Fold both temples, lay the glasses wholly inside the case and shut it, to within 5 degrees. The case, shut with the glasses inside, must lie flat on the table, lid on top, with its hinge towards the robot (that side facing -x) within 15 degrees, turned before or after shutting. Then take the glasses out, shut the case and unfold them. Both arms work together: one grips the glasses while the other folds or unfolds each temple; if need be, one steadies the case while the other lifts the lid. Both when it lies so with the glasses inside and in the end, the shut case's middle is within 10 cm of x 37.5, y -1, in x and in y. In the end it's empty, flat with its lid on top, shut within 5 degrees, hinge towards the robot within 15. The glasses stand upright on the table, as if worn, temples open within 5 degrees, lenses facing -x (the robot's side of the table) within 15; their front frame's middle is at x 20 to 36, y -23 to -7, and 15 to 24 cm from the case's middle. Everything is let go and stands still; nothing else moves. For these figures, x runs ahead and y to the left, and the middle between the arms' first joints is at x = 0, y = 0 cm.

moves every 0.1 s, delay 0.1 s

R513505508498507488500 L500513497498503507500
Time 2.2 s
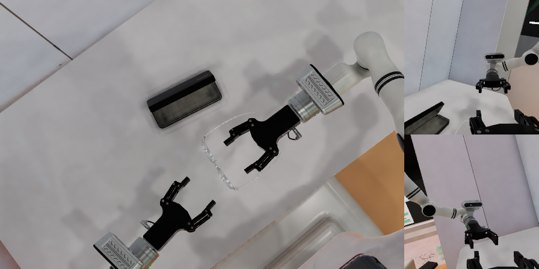C588 R510801251421506439442526577064e595769259 L493804234567514573574478436064e478768154

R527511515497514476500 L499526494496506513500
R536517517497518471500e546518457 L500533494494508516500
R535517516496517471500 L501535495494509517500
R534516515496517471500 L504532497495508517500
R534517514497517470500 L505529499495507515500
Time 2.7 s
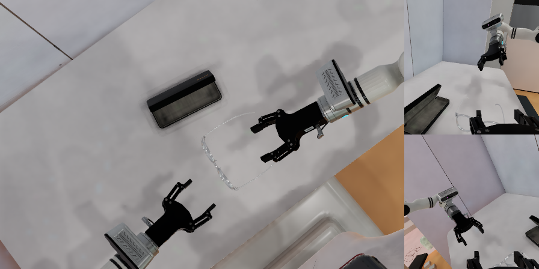C588 R524806258418539457480550584064e610775246 L494818232569536563570490429064e477767155

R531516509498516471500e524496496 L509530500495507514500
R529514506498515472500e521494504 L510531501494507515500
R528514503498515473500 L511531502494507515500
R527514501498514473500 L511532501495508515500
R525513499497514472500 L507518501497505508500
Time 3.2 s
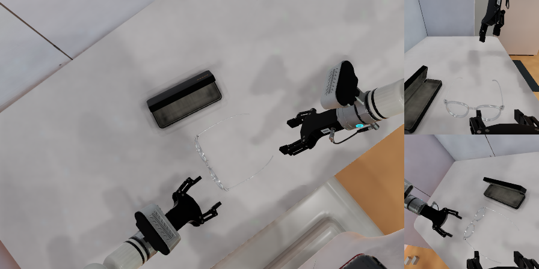C588 R539813261439576476533552579064e618774246 L498834232563560549561501420064e480769156

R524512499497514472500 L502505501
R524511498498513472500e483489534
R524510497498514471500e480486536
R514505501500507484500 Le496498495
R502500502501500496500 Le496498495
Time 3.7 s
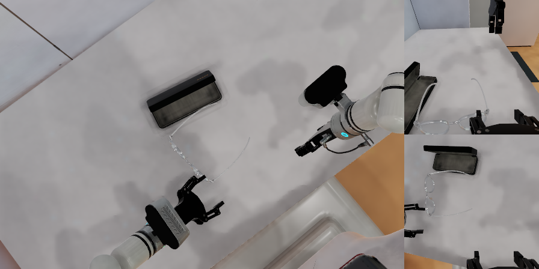C588 R551819260477596482573529562064e610770258 L499837232562564546558502419064e481770157

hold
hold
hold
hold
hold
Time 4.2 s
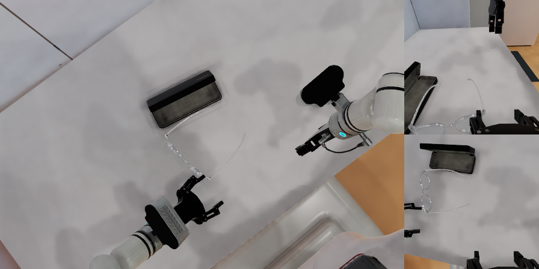C588 R551819260479596482574527562064e609769260 L499837232562564546558502419064e480769156

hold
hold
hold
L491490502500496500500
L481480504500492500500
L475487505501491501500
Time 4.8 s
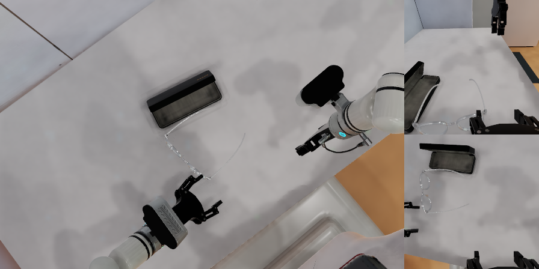C588 R551819260479596482574527562064e609769260 L497834233560564548562501421064e480769155

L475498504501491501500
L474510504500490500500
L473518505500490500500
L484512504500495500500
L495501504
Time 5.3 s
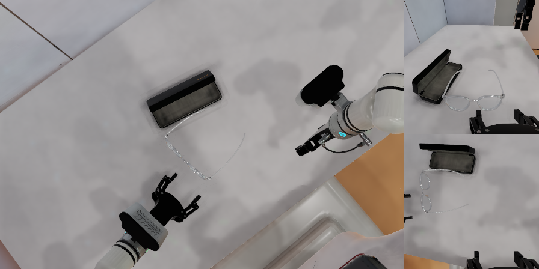C588 R551819260479596482574527562064e609769260 L484837234551564557574501432064e479768153

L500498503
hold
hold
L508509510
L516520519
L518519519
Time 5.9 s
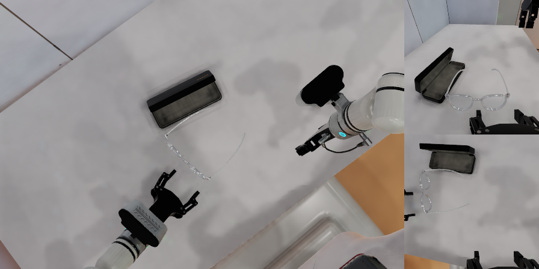C588 R551819260479596482574527562064e609769260 L485840237551564558574502433064e479768156

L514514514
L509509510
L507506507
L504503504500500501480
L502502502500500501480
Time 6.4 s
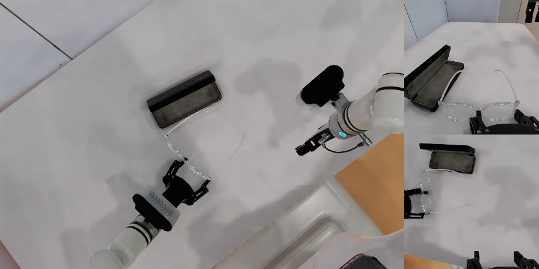C588 R551819260479596482574527562064e609769260 L490845243551564558574502433061e481769162

L501502499500501500488
L501502499500501500488
L500502499499500500488
L500502498
L500502498
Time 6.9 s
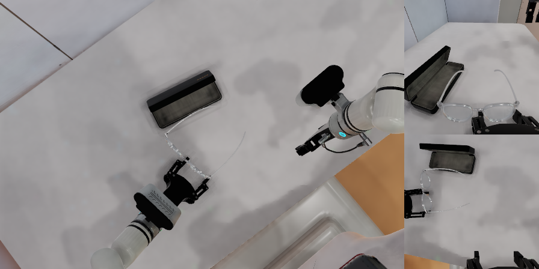C588 R551819260479596482574527562064e609769260 L491845244551563558574502433057e481769162

L500502499
hold
hold
hold
R496502496 L504492498499501501490
R492504491 L507482497499501502490
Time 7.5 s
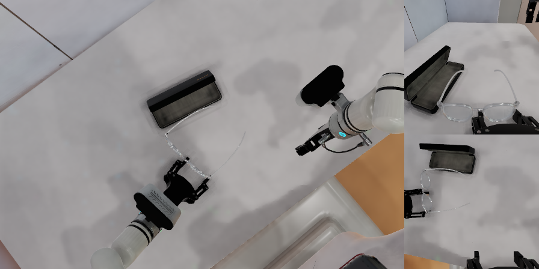C588 R551819260480596482574527562064e609769260 L491845244551564558574502433057e482769162

R486504486 L514477497499502502490
R484504484e499497505 L518479496497503503490
R482505482e499496507 L527480496496505504490
R483506483 L532480496495506506490e501501489
R480506481 L536481495495506506490e497499492
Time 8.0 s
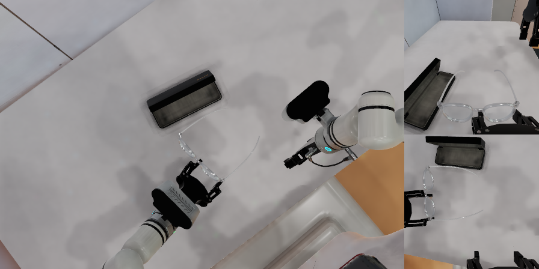C588 R545822252480596482574527562064e606769260 L500834242549571551570502429057e485772155

R478506479 L532481495495506507490
R486503487e495498503 L518490497497503504490
R495500495e502496507 L506496500
hold
L501498500
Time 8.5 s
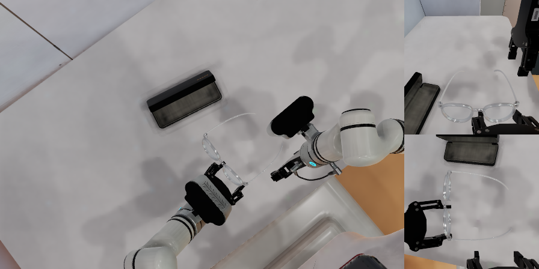C588 R539824246480596482574527562064e602770259 L510829241546577544566503425057e485772154

L501498501
L501498501
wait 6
R496515499500500501500
R492529499
R488520510
R483506521
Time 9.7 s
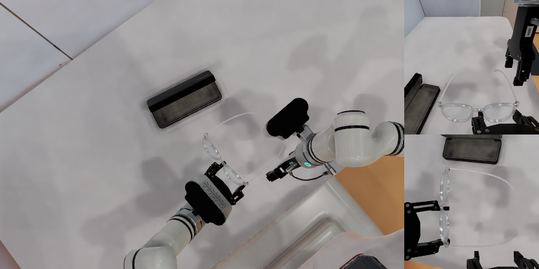C588 R537831247479596482574528562064e602770258 L510829241547577544566503425057e485772154

R475498523e483488518
R472496518e479487518
R469493510
R470492503
R477493496
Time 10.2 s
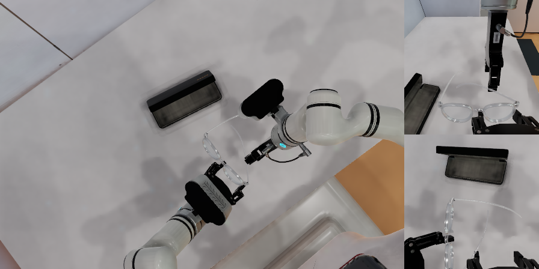C588 R524830255479596483574527562064e593766265 L510829241547577544566503425057e485772154

R483495495
R493497506e498492509
R499497518e504490514
R497492542
R489486556
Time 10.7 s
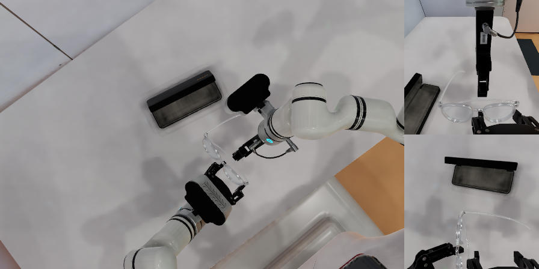C588 R519828259479596482574528562064e586761268 L510829241547577544566503425057e485772154

R479489556
R472496547
R476503529
R483506515
R493513500
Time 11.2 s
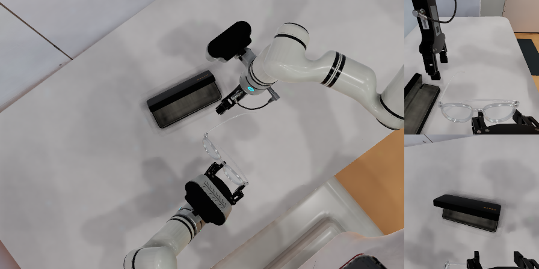C588 R509827282479596483574527561064e577749275 L510829241547577544566503425057e485772154

R497516493
R510512483
R521506478
R521503473
R517501470
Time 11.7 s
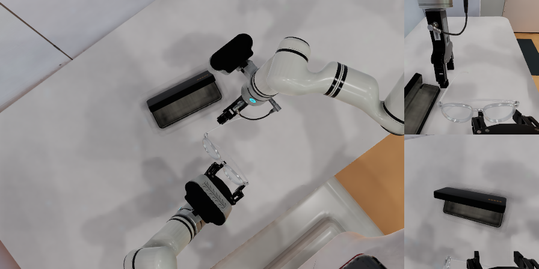C588 R511830275478596483573528562064e579754272 L510829241547577544566503425057e485772154

R507498469
R501497471
R496496478
R495498485
R508497495
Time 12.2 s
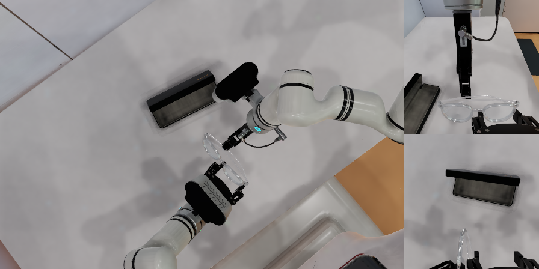C588 R513829262478596482574528562064e583759269 L510829241547577544566503425057e485772154

R521495499
R518499502
R508502501
hold
hold
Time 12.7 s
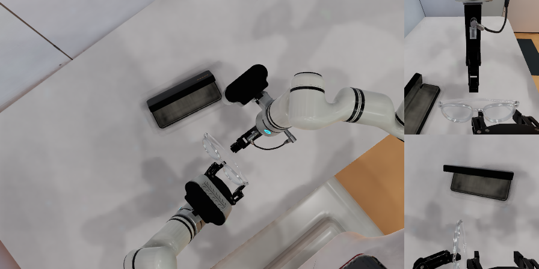C588 R518827261478596482573528562064e587760270 L510829241547577544566503425057e484771154

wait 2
R512496509 L495497504502510508490
R522492517 L490494509503520516490
R529494522500501496500 L487492512504524520490
R530497518500502493500 L487493511504524520490
R531498516500502492500 L486493511503524520490e479477528
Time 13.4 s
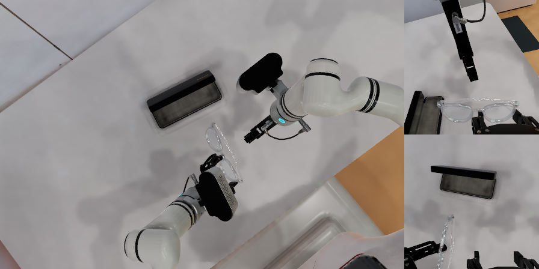C588 R526825267482597482575525561064e592759272 L507826245540584536541518411057e478766163

R531499516500503491500 L486493511503524520490e482477528
R532500516500503490500 L485492513504523520490
R531498516500503490500 L485494513504522519490
R530498516500503490500 L484496513504522519490
R530498516500503490500 L483497514504522519490
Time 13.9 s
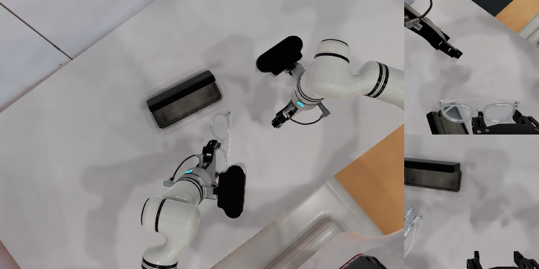C588 R543825275498598483582512557064e594755276 L500823251523593528492531405057e471756177

R530498516500502490500 L482498517504523520490
R530498516500502490500 L480499520504524521490
R517498509500501495500 L479501521504525521490
R504499503 L478502522504524520490
L478503523504523520490
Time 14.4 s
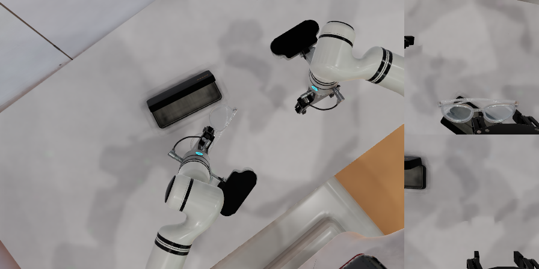C588 R555824281511598482585500553064e595751279 L491823260501596529442524422057e471749186

L478503523505523519490
L479504523505523519490
Re502494504 L478505523504522519490
Re502494504 L487502514502513512490
R500499501 L497500505501503503490
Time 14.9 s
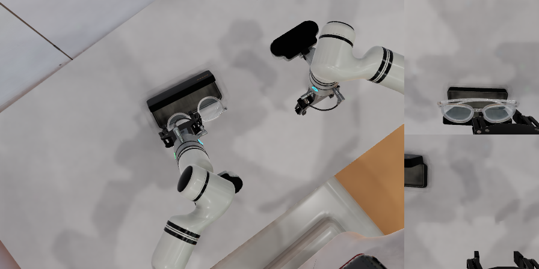C588 R555825281511598482584501554064e596751280 L480825270483591539412504453057e472746190

hold
hold
hold
hold
hold
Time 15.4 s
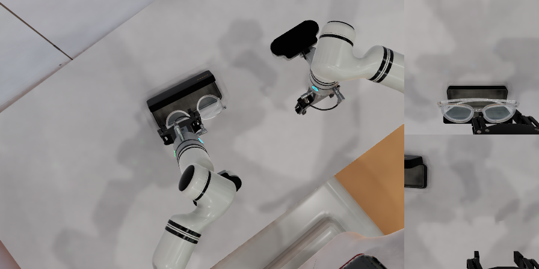C588 R555824281511598482585501553064e596750280 L480825271482590540411503454057e473745191

hold
hold
L497516507
L494531514499500500490
L495534517
L499531520
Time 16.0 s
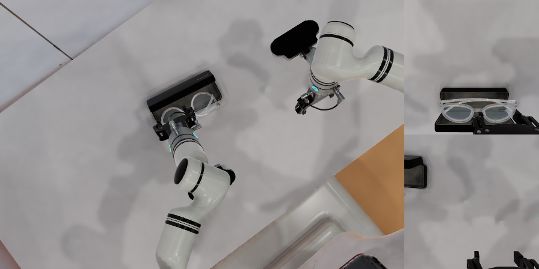C588 R555824281511598482585500553064e596750280 L476834274482590538411502454057e476747193

L501523515
L504516510
L504510506
L503507503
L503504502
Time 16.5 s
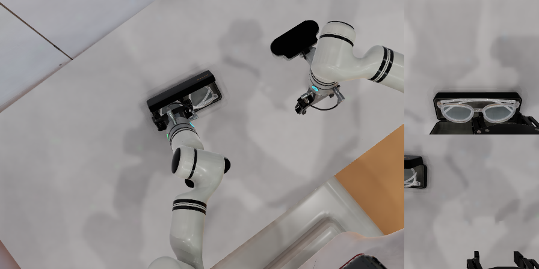C588 R555824281511598482585500553064e596750280 L475844279482590539411502454057e485749198

L502503501
L502501501500500500514
L502500501500500500507e498495503
L502500501500500500505e497495502
L499498502
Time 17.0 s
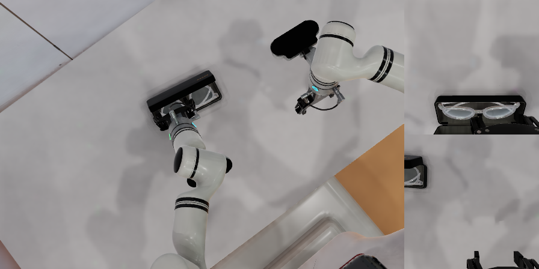C588 R555824281511598482585500553064e596750280 L476845279482591538411502454062e486749199

L499498501
hold
hold
L499493499
L499487499
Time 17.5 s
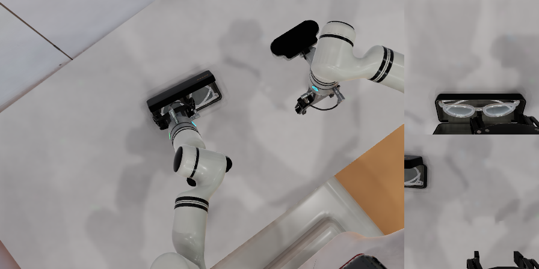C588 R555824281511598482585500553064e596750280 L476844280482590539411502454062e485748199

L500474494
L502463487
L500459484
L497460483
L497477491
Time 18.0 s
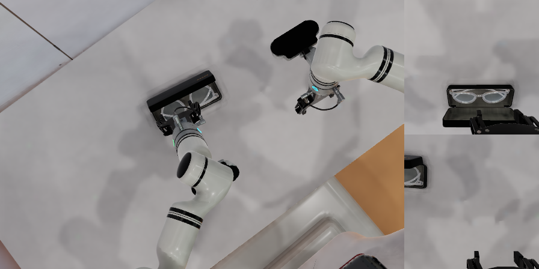C588 R555824281511598482585500553064e596750280 L479828275483591539411503455062e475743195

L496494497
hold
hold
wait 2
L493502513502500501500
L485504526504500503500
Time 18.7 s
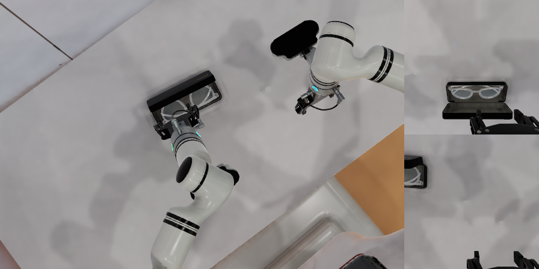C588 R555824281511598482585500553064e596750280 L477825275482590539411502454062e473741195

L484503533505501504500
L487502534505501504500
L494510522503501502500
L502519511
L512517496
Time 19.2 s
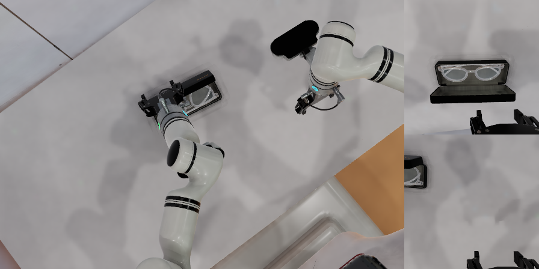C588 R555824281511598482585500553064e596750280 L469829287476586544411499454062e480742200

L521508488
L518505483
L510503482
L501506505506501502500
L493511527512502503500
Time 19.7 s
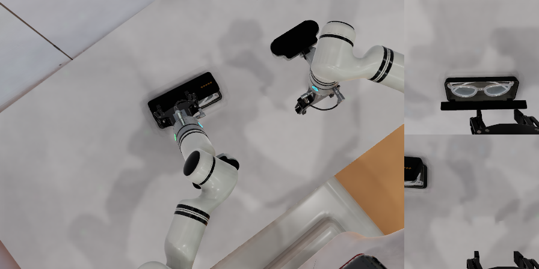C588 R555824281511598482585500553064e596750280 L477833282477586546411501455062e480746197

L495519530514503503500
L504525525514504502500
L506523512508503501500
L507517503502502500500
L507508496499501499500e501498503
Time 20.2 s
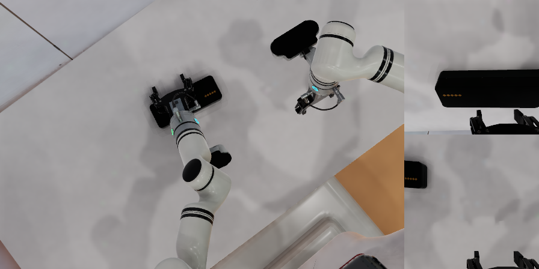C588 R555824281511598482585500553064e596750280 L474842293475574562409505458062e486753195

L509503490498501499500e491495500
L510500481494500498500
L512501471490498497500
L512502468488498496500
L512503468488499496500
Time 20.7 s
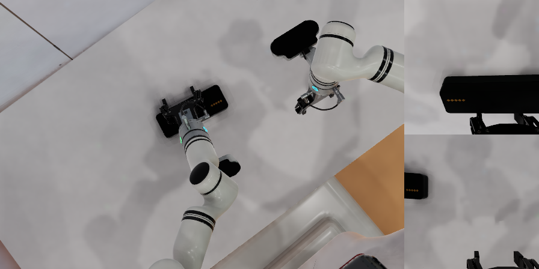C588 R555824281511598482585500553064e596750280 L480843284479581555409505458062e482751195

L513503468488498496500
L515503468487498496500
L515502469487498495500
L516502469488499495500
L515501471489499496500
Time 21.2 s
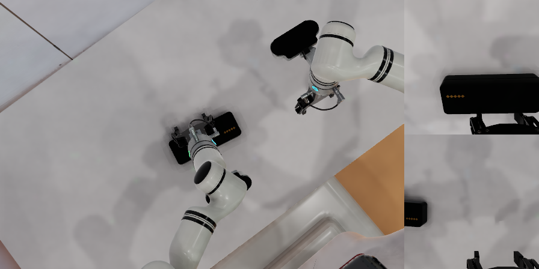C588 R555824281511598482585500553064e596750280 L488844269484592535410502455063e479748195

L515500470488499496500
L511500479492500497500
L507500489496500498500
L502485497e494486505
L500470500e490479506
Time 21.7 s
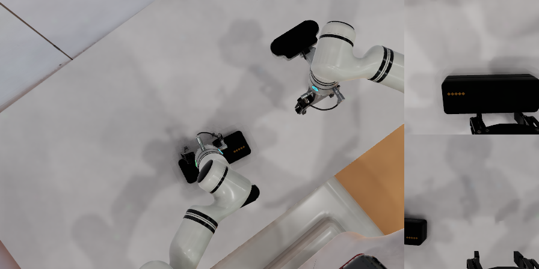C588 R555824281511598482585500553064e596750280 L493844258489597522411500455063e479745196

L501476500496518504500
L505491495492535506500
L510497492490539506500
L509496493490539507500
L511496493490539507500
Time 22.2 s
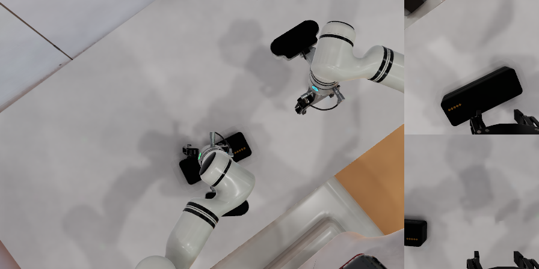C588 R555824281511598482585500553064e596750280 L495836256491598515401490503063e478738201

L513496492490539506500
L512497492491540506500
L511497492491540506500
L511497491490540507500
L511497492490540507500
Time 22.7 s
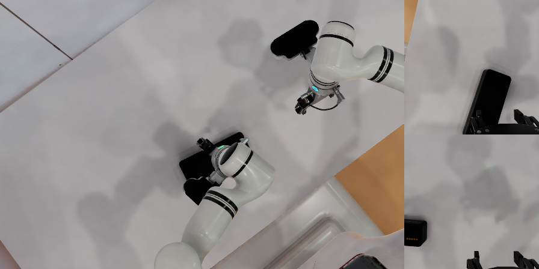C588 R555824281511598482585500553064e596750280 L500835252486599506432487572063e484734206

L508498495495522504500
L503499499499505501500
hold
hold
hold
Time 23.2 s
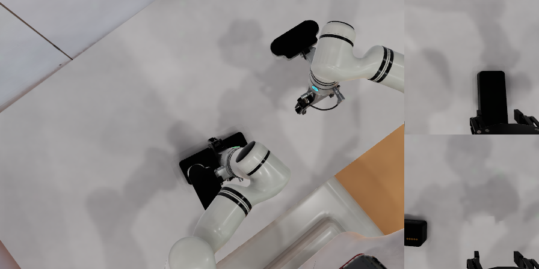C588 R555824281511598482585500553064e596750280 L503834250483598503455489589063e488733208

hold
L501509501
L502519502
L503520500
L502517500
L499511502
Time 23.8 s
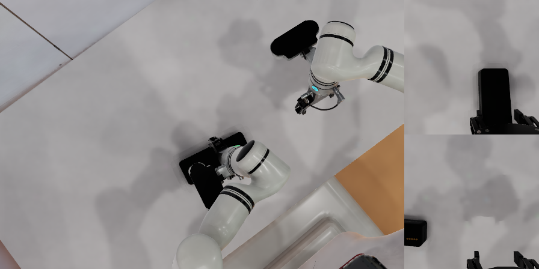C588 R555824281511598482585500553064e596750280 L503840251483598503455489589063e491736208

L499507502
L500510501
L500516500
L501512499499500496500
L501506499497500492500
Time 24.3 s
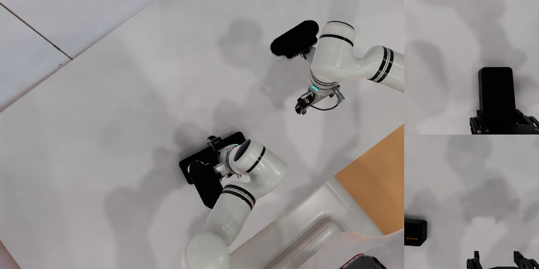C588 R555824281511598482585500553064e596750280 L503846251484599503455490589063e494739208

L500503499497499490500e495499499
L501502499497498490500
L500501500498499494484
L500501500499499498484
L502502500500500500488
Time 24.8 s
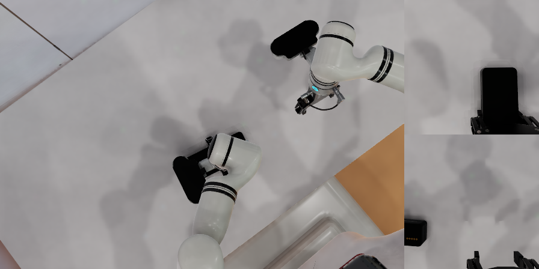C588 R555824281511598482585500553064e596750280 L502847251497600498454500589060e492740207

L502502500500500500488
L502501500500500500488
L502501500
L502501500
L502501500
L502501500
L502501500
L502496500
L502491500
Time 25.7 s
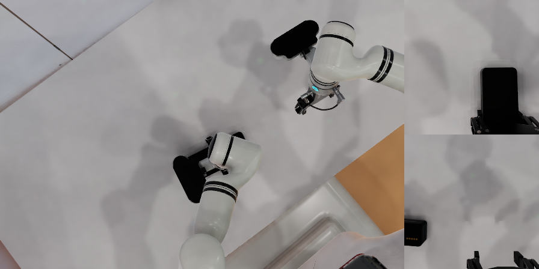C588 R555824281511598482585500553064e596750280 L503847251497600498454500589060e493740207

L500490501501490500490
L501492503501479500490
L503494503500474500490
L505495503500471500490
L507496502500469500490
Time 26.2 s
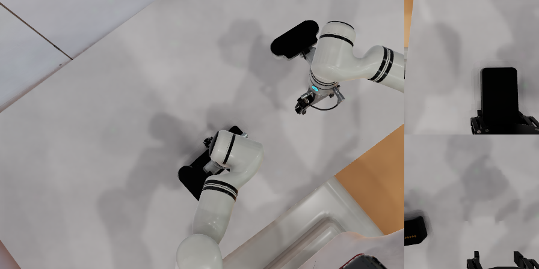C588 R555824281511598482585500553064e596750280 L504843252497600498428500570060e492738208

L507496503500467500490
L507496503500464499490
L507497502500462499490
L506498501500460500490
L507498501500460500490
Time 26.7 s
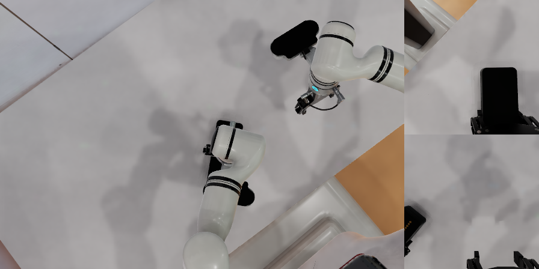C588 R555824281511598482585500553064e596750280 L507841253499600497400500508060e495737209

L508498501500459499490
L507499501500458499490
L507500500500458500490
L506500500500458500490
L506500500500459500490
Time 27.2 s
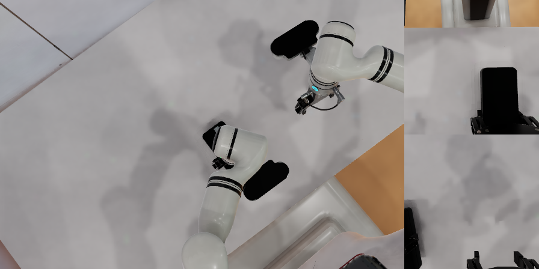C588 R555824281511598482585500553064e596750280 L511841253502600497425500433060e494737209

L504501500501459500490
L506502499501461500490
L505503499500461500490
L505503500500464500490
L506504499500466500490
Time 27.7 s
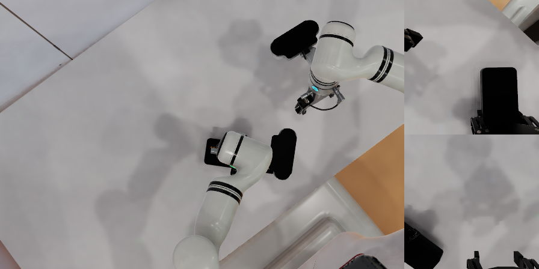C588 R555824281511598482585500553064e596750280 L514841252504600499493500400060e491738208

L506504498500468500490
L506504499501470500490e499498500
L506505499501474500490e501498501
L505504501500477500490
L503506501500488500490
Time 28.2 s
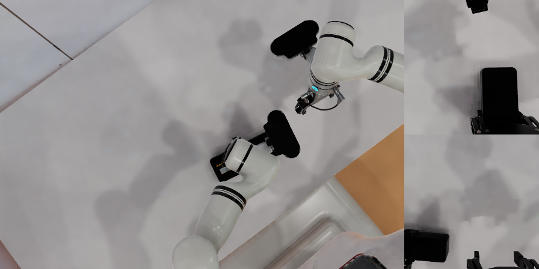C588 R555824281511598482585500553064e596750280 L517844251504600502548500413060e491739207

L502509501
L500508500
L500506500
L500503500500500500514
hold
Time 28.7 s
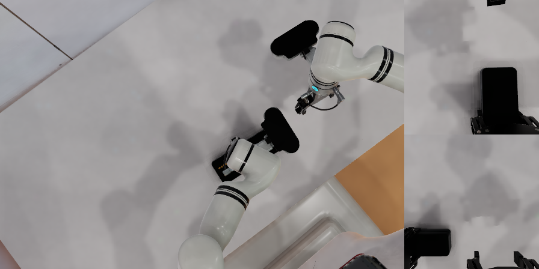C588 R555824281511598482585500553064e596750280 L518847251503600502554500416060e493741207

hold
hold
hold
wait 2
L497499499505500493500
L494497497510500485500
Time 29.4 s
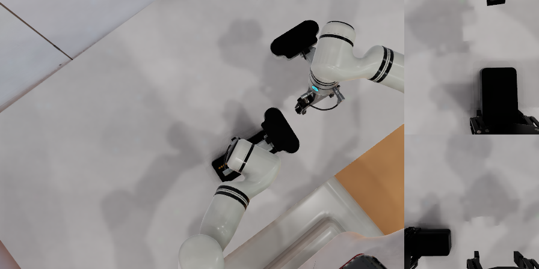C588 R555824281511598482585500553064e596750280 L519847251506600503553500415062e490741205

L485496496511498483500
L484496496511498483500
L488495496511498482500
L488495495510497481500
L489495495510497481500
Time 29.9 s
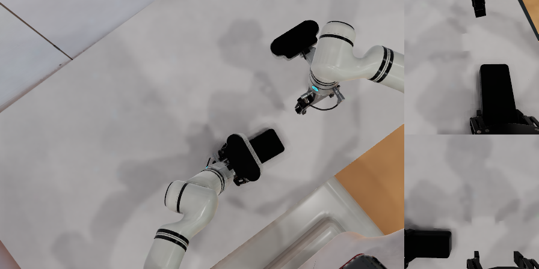C588 R555824281511598482585500553064e596750280 L515844249536591523551501414063e469747186

L490496495509496481500
L494498496504496488484
L501498498500497495484
L504498500500500499487
L502498501500500499487
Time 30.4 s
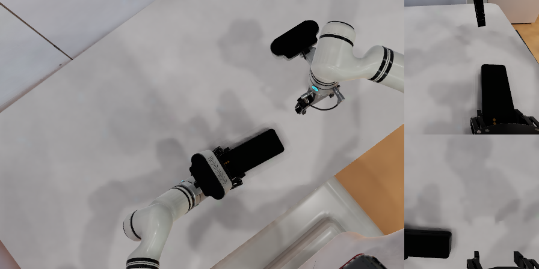C588 R555824281511598482585500553064e596750280 L512843248552579533554500416061e467754173

L501499501500500500487
L501498501
L501498501
hold
hold
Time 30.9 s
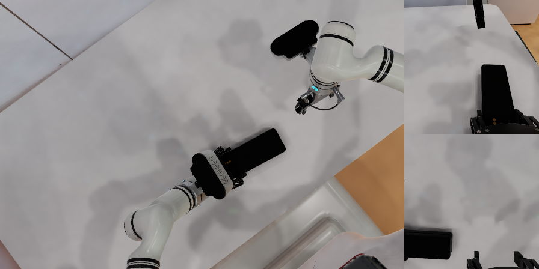C588 R555824281511598482585500553064e595750280 L513843248552579533554500416061e467754172

R491500495500499499500 L500499500505500503490
R482501489499498498500 L500497499509500505490
R477501484499497499500 L499497496514500508490
R477501484499497499500 L498496496518499512490
R477502484499497499500 L499496495521499514490
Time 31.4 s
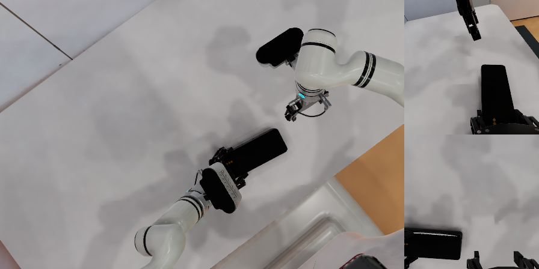C588 R549825277513597482583499556064e589750279 L514841248545577545552518417061e466756162

R477502485 L499495495524500515490
R478502485499498499500 L501495494526500516490
R478501485499497499500 L504496492526500516490
R477501485499497499500 L505497492525499515490
R477502485499497499500 L506497492524499514490
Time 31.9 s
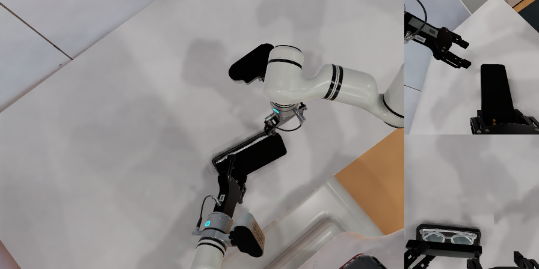C588 R538826269516597480581499558064e576748275 L514838246524560576539566436061e478765137

R477501484499496499500 L506498493521499512490
R477501484499496499500 L506498494519500510490
R477501484499497499500 L506498495515500508490
R477501484499497499500 L506499496512500506490
R485500490 L504500498506500503490e503503506
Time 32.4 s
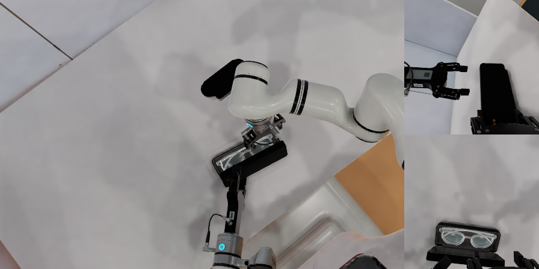C588 R527827262519596479579497562064e564745269 L515838243514534593523590463060e494771128

R494499495 L504500499e497500503
hold
hold
hold
hold
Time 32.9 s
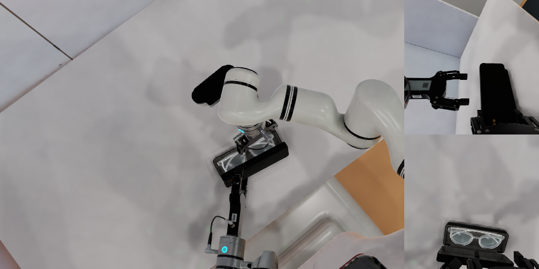C588 R524827260519596479578498563064e560744266 L516838242513531594522592466060e495771130

R507517495499504499500
R512533489497508498500
R513537488497505498500
R508532491
R505525492
R504521494
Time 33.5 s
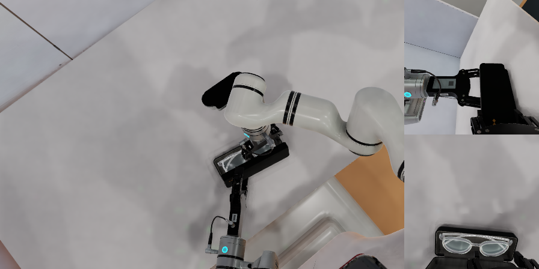C588 R529841256520595475582498557064e562750264 L516838242513531594522592466060e495771130

R503515496
R502510497
R501506498500500500481
R501503499500500500481
R501501500500500500488
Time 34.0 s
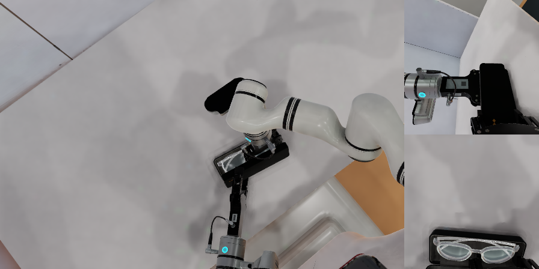C588 R530847254520595475582498557058e562752261 L516838242513531594522592466060e495771130

R501501500500500500489
R501501500500500500489
hold
R500495502
R498490503
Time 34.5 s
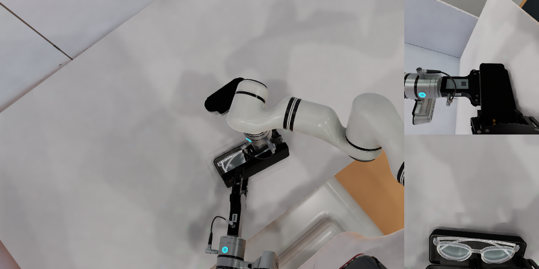C588 R530846254520595475582498558057e563752262 L516838242513531594522592466060e495771130

R496480506
R493472508
R493464520502498502490
R494459529503496504490
R497469524504493508490 L499500501496500498490
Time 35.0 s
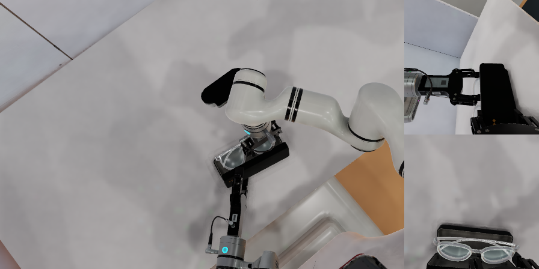C588 R528833260519595476581499559057e564748266 L516838242513531594522592466060e495771129

R501482513505489512490 L499500502493500496490
R506492506505489512490 L495501504487500492490
R508494507506489511490 L493501506482500489490
R506494505506488512490 L492503506476500487490
R506494505507487514490 L492504507473500485490
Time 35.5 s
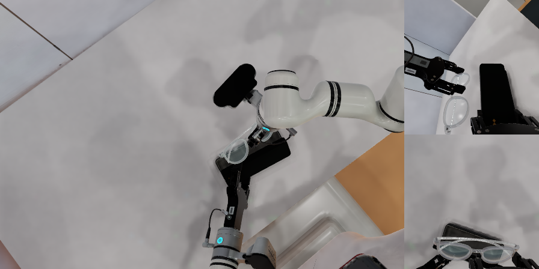C588 R527825265501599488565509575057e579751274 L516838244520549585535577447060e487768131

R505495504507486515490e542508507 L493505507472501485490
R505496502507486515490e543507505 L493506507472502485490
R504496501507486515490 L493505506474502486514e464474560
R504496500507485515490 L493504506476501486500e483481554
R502496498507486515490 L498503505479500486500
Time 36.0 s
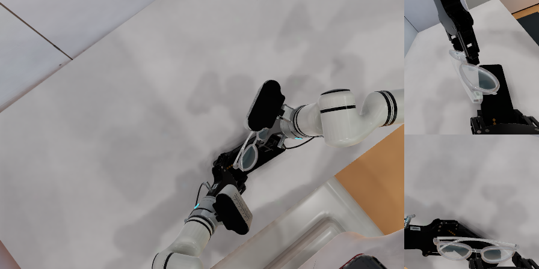C588 R528821265475597497539513591057e600756276 L513842246539576552551530419061e467758154

R501497497507486515490 L503498508484500488500
R500498495507486515490 L502493506492500493500
R500498494507486515490 L501489503
R499498491506486515490 L492482497501502501500
R498499491506486515490 L485474494502503502500
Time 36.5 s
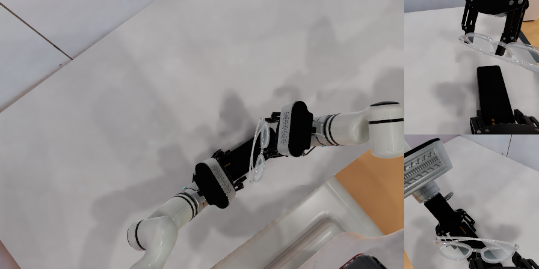C588 R527819262449586498508508599057e622758269 L512841246550579536553506415063e465753168

R498499490506486516490e537498475 L484462495504518508500
R498499489506487516490e533495478 L488454497505532513500
R498499489506487515490 L491447502507538515500
R497498490506486515490 L492448500507540516500
R499499496503493509490 L496451501507541517500
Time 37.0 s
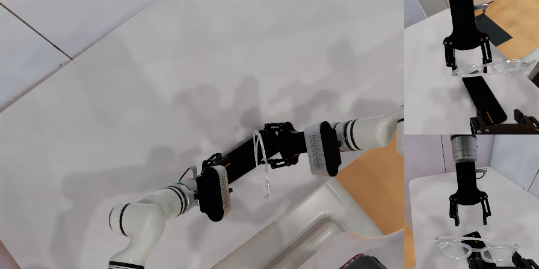C588 R525818256428568489479493598057e638755261 L506821241547586519507517402063e459738175

L501455503507542517500
L506464504506541517500e518471538
L510471506506538516500e522477536
L516480506506539515500
L519483506506540515500
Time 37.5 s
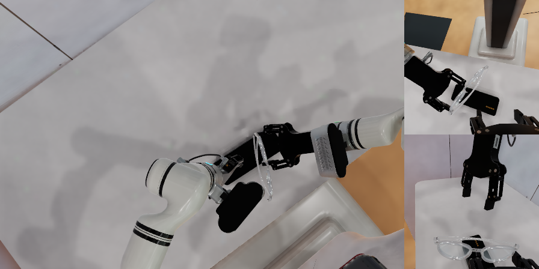C588 R525818255425565488477491597057e640752262 L507803241525597500434517427063e465722194

L521486506506539515500
L521488507506538515500
L517500506504526510500
L515511504502514505500
L508509503501506502500
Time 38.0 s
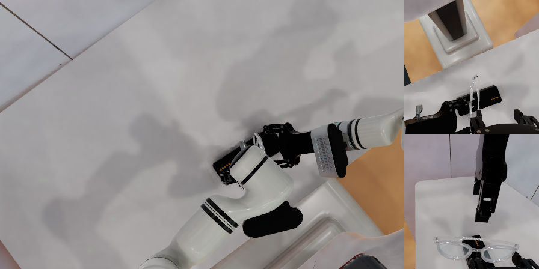C588 R525818255425565488477491597057e640752262 L515800243501600499403501476063e478714206

L506502502
L502499503
L503499502
L503499502
L503499502
L502499502
hold
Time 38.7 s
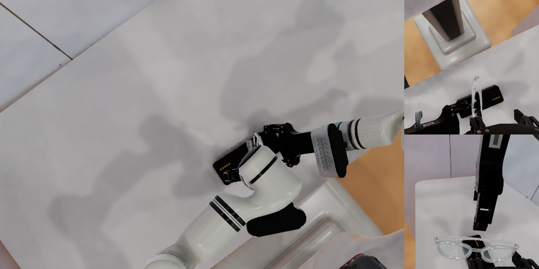C588 R525818255425565488477491597057e640752262 L517802244500600500402500479063e480716207

hold
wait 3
L499515500
L498531500
L498530497
L500520498
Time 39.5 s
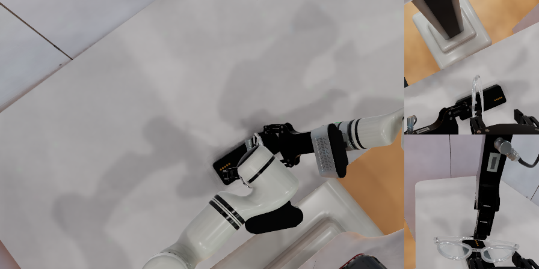C588 R525818255425565488477491597057e640752262 L517809244500600500402500480063e480719207

L500511499
L499506499
L498503499
L497502498
L491501497
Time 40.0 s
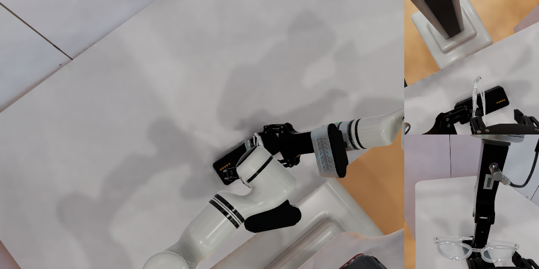C588 R525818255425565488477491597057e640752262 L517813244501600500402501480063e480722207

L486501497
L478502495
L474503494
L472503490
L473503486
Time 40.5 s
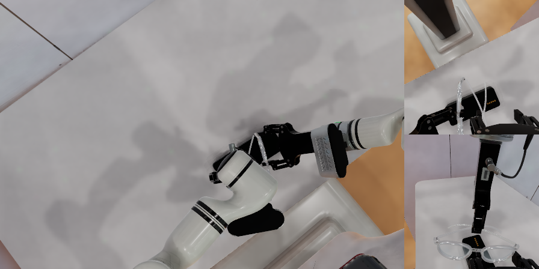C588 R525818255425565488477491597057e640752262 L509813242501600500402501480063e475722203

L479502474
L484501465
L491501467e480505478
L494501474e486506483
L499500483
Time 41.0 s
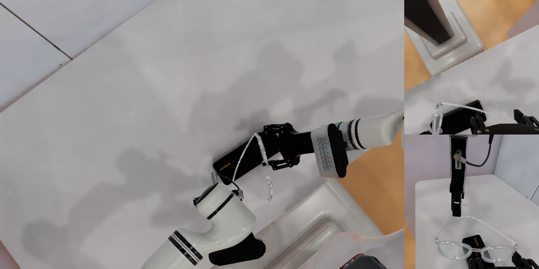C588 R525818255425565488477491597057e640752262 L502814229500600500402500480063e465723194

L499500489
L499500498
L498501503
L500501523
L502500540
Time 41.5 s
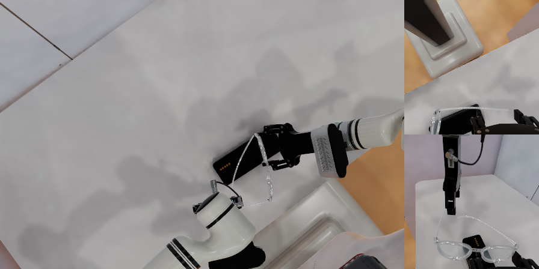C588 R525818255425565488477491597057e640752262 L501814228500600500402500480063e464723193

L499499547
L495500544
L491500536
L491500528
L493500520
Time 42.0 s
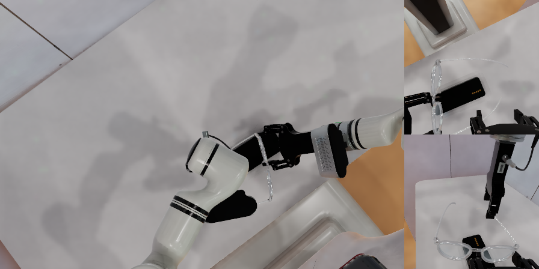C588 R525818255425565488477491597057e640752262 L497814250500600500402500480063e475723203

L498500514
L501500509
L501500506
L503497499
L505494494
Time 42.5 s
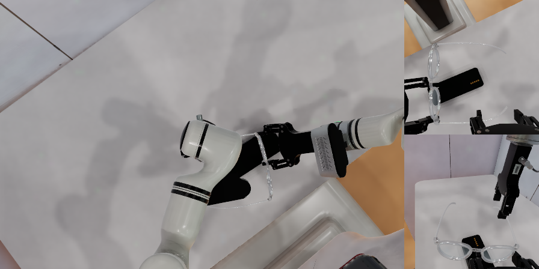C588 R525818256425565488477491597057e640752262 L495814255500600500402500480063e480722206

L505483488
L505473483
L502481490
L498495497
hold
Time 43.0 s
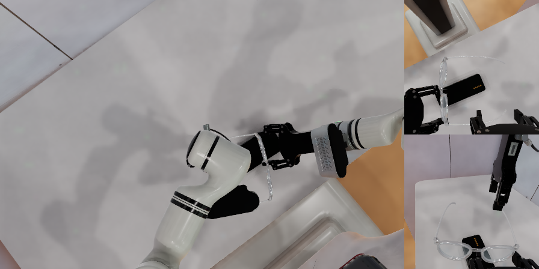C588 R525818256425565488477491597057e641752261 L498806251500600500402500480063e475718204

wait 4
R510505514500511499490 L492490493
R520509528500522498490 L486481487
R527514534500527497490 L482483483
R526513533500527497490 L482491480
R526513533500526497490 L481497476
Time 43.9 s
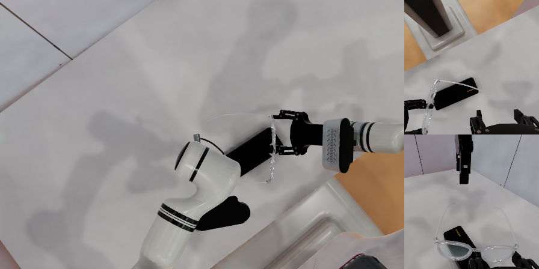C588 R533822266427567510506491599057e644758244 L493801245500600500402500480063e469716199

R526512534500526498490 L481500475
R526513533500526498490 L482502474
R525513531500526498490e469518444 L482502475
R523518529499524498490e463516452 L488501486
R521523527499522499490 L495499496
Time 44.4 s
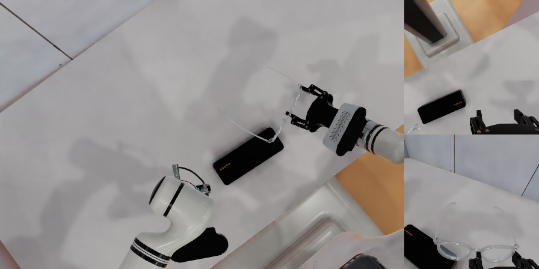C588 R546829283442570542549489587057e637767216 L484801232500600499402500480063e460715188

R517529522500518499490
R514533519500516499490
R508525510500509500490
R501514503500503501490
R500508501
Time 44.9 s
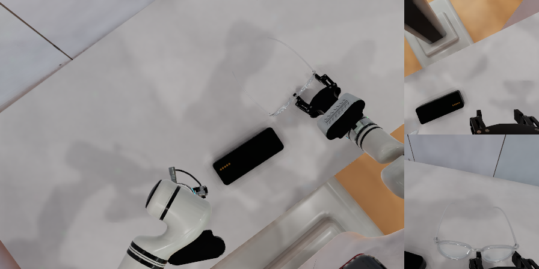C588 R553842292455571554568488572057e623772206 L484801232500600500402500479063e459715187

R499505501
R499501502501500500514
R500501502500500500508
R500500501500500500506
Re495500497
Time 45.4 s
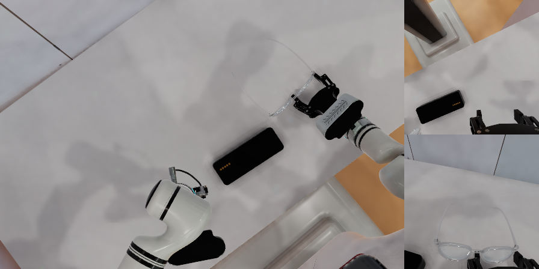C588 R552844292455571554568488572063e622772206 L484801232500600500402500480063e459715187

Re495500496
hold
hold
hold
R508498493
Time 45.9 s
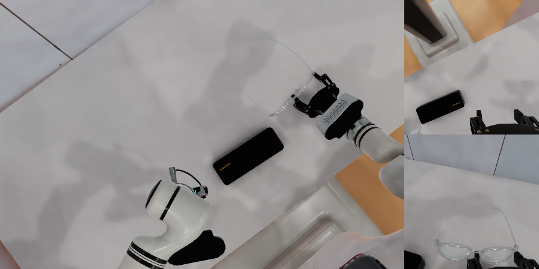C588 R552844292455571554568488572063e622771205 L484801232500600500402500480063e459715187

R515495486
R518489483
R516483483
R515480483e507483476
R516481482e506482476
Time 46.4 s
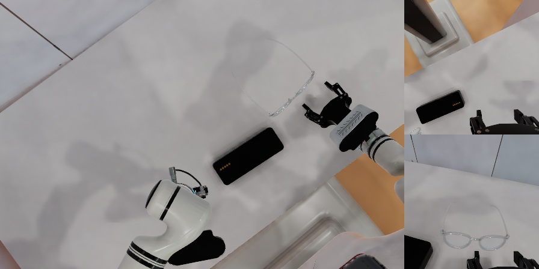C588 R559838286455571555568488572063e627766199 L484801232500600500402500480063e459715187

R509490489
R504499496
hold
hold
hold
hold
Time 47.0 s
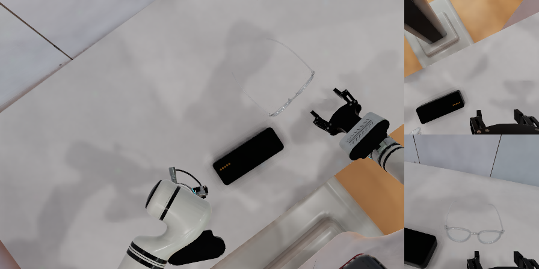C588 R562834282455571554569489572063e628762193 L484801232500600500402500480063e459715187

hold
hold
hold
hold
hold
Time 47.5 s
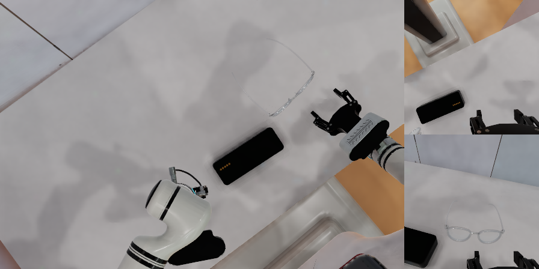C588 R562834282455571554568488572063e628762193 L484801232500600500402500480063e459715187

hold
hold
hold
hold
hold
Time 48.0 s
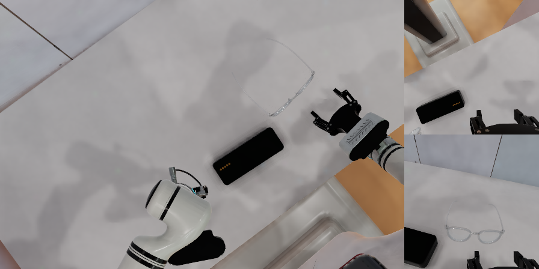C588 R562834282455571554568488572063e628762193 L484801232500600500402500480063e459715187

done
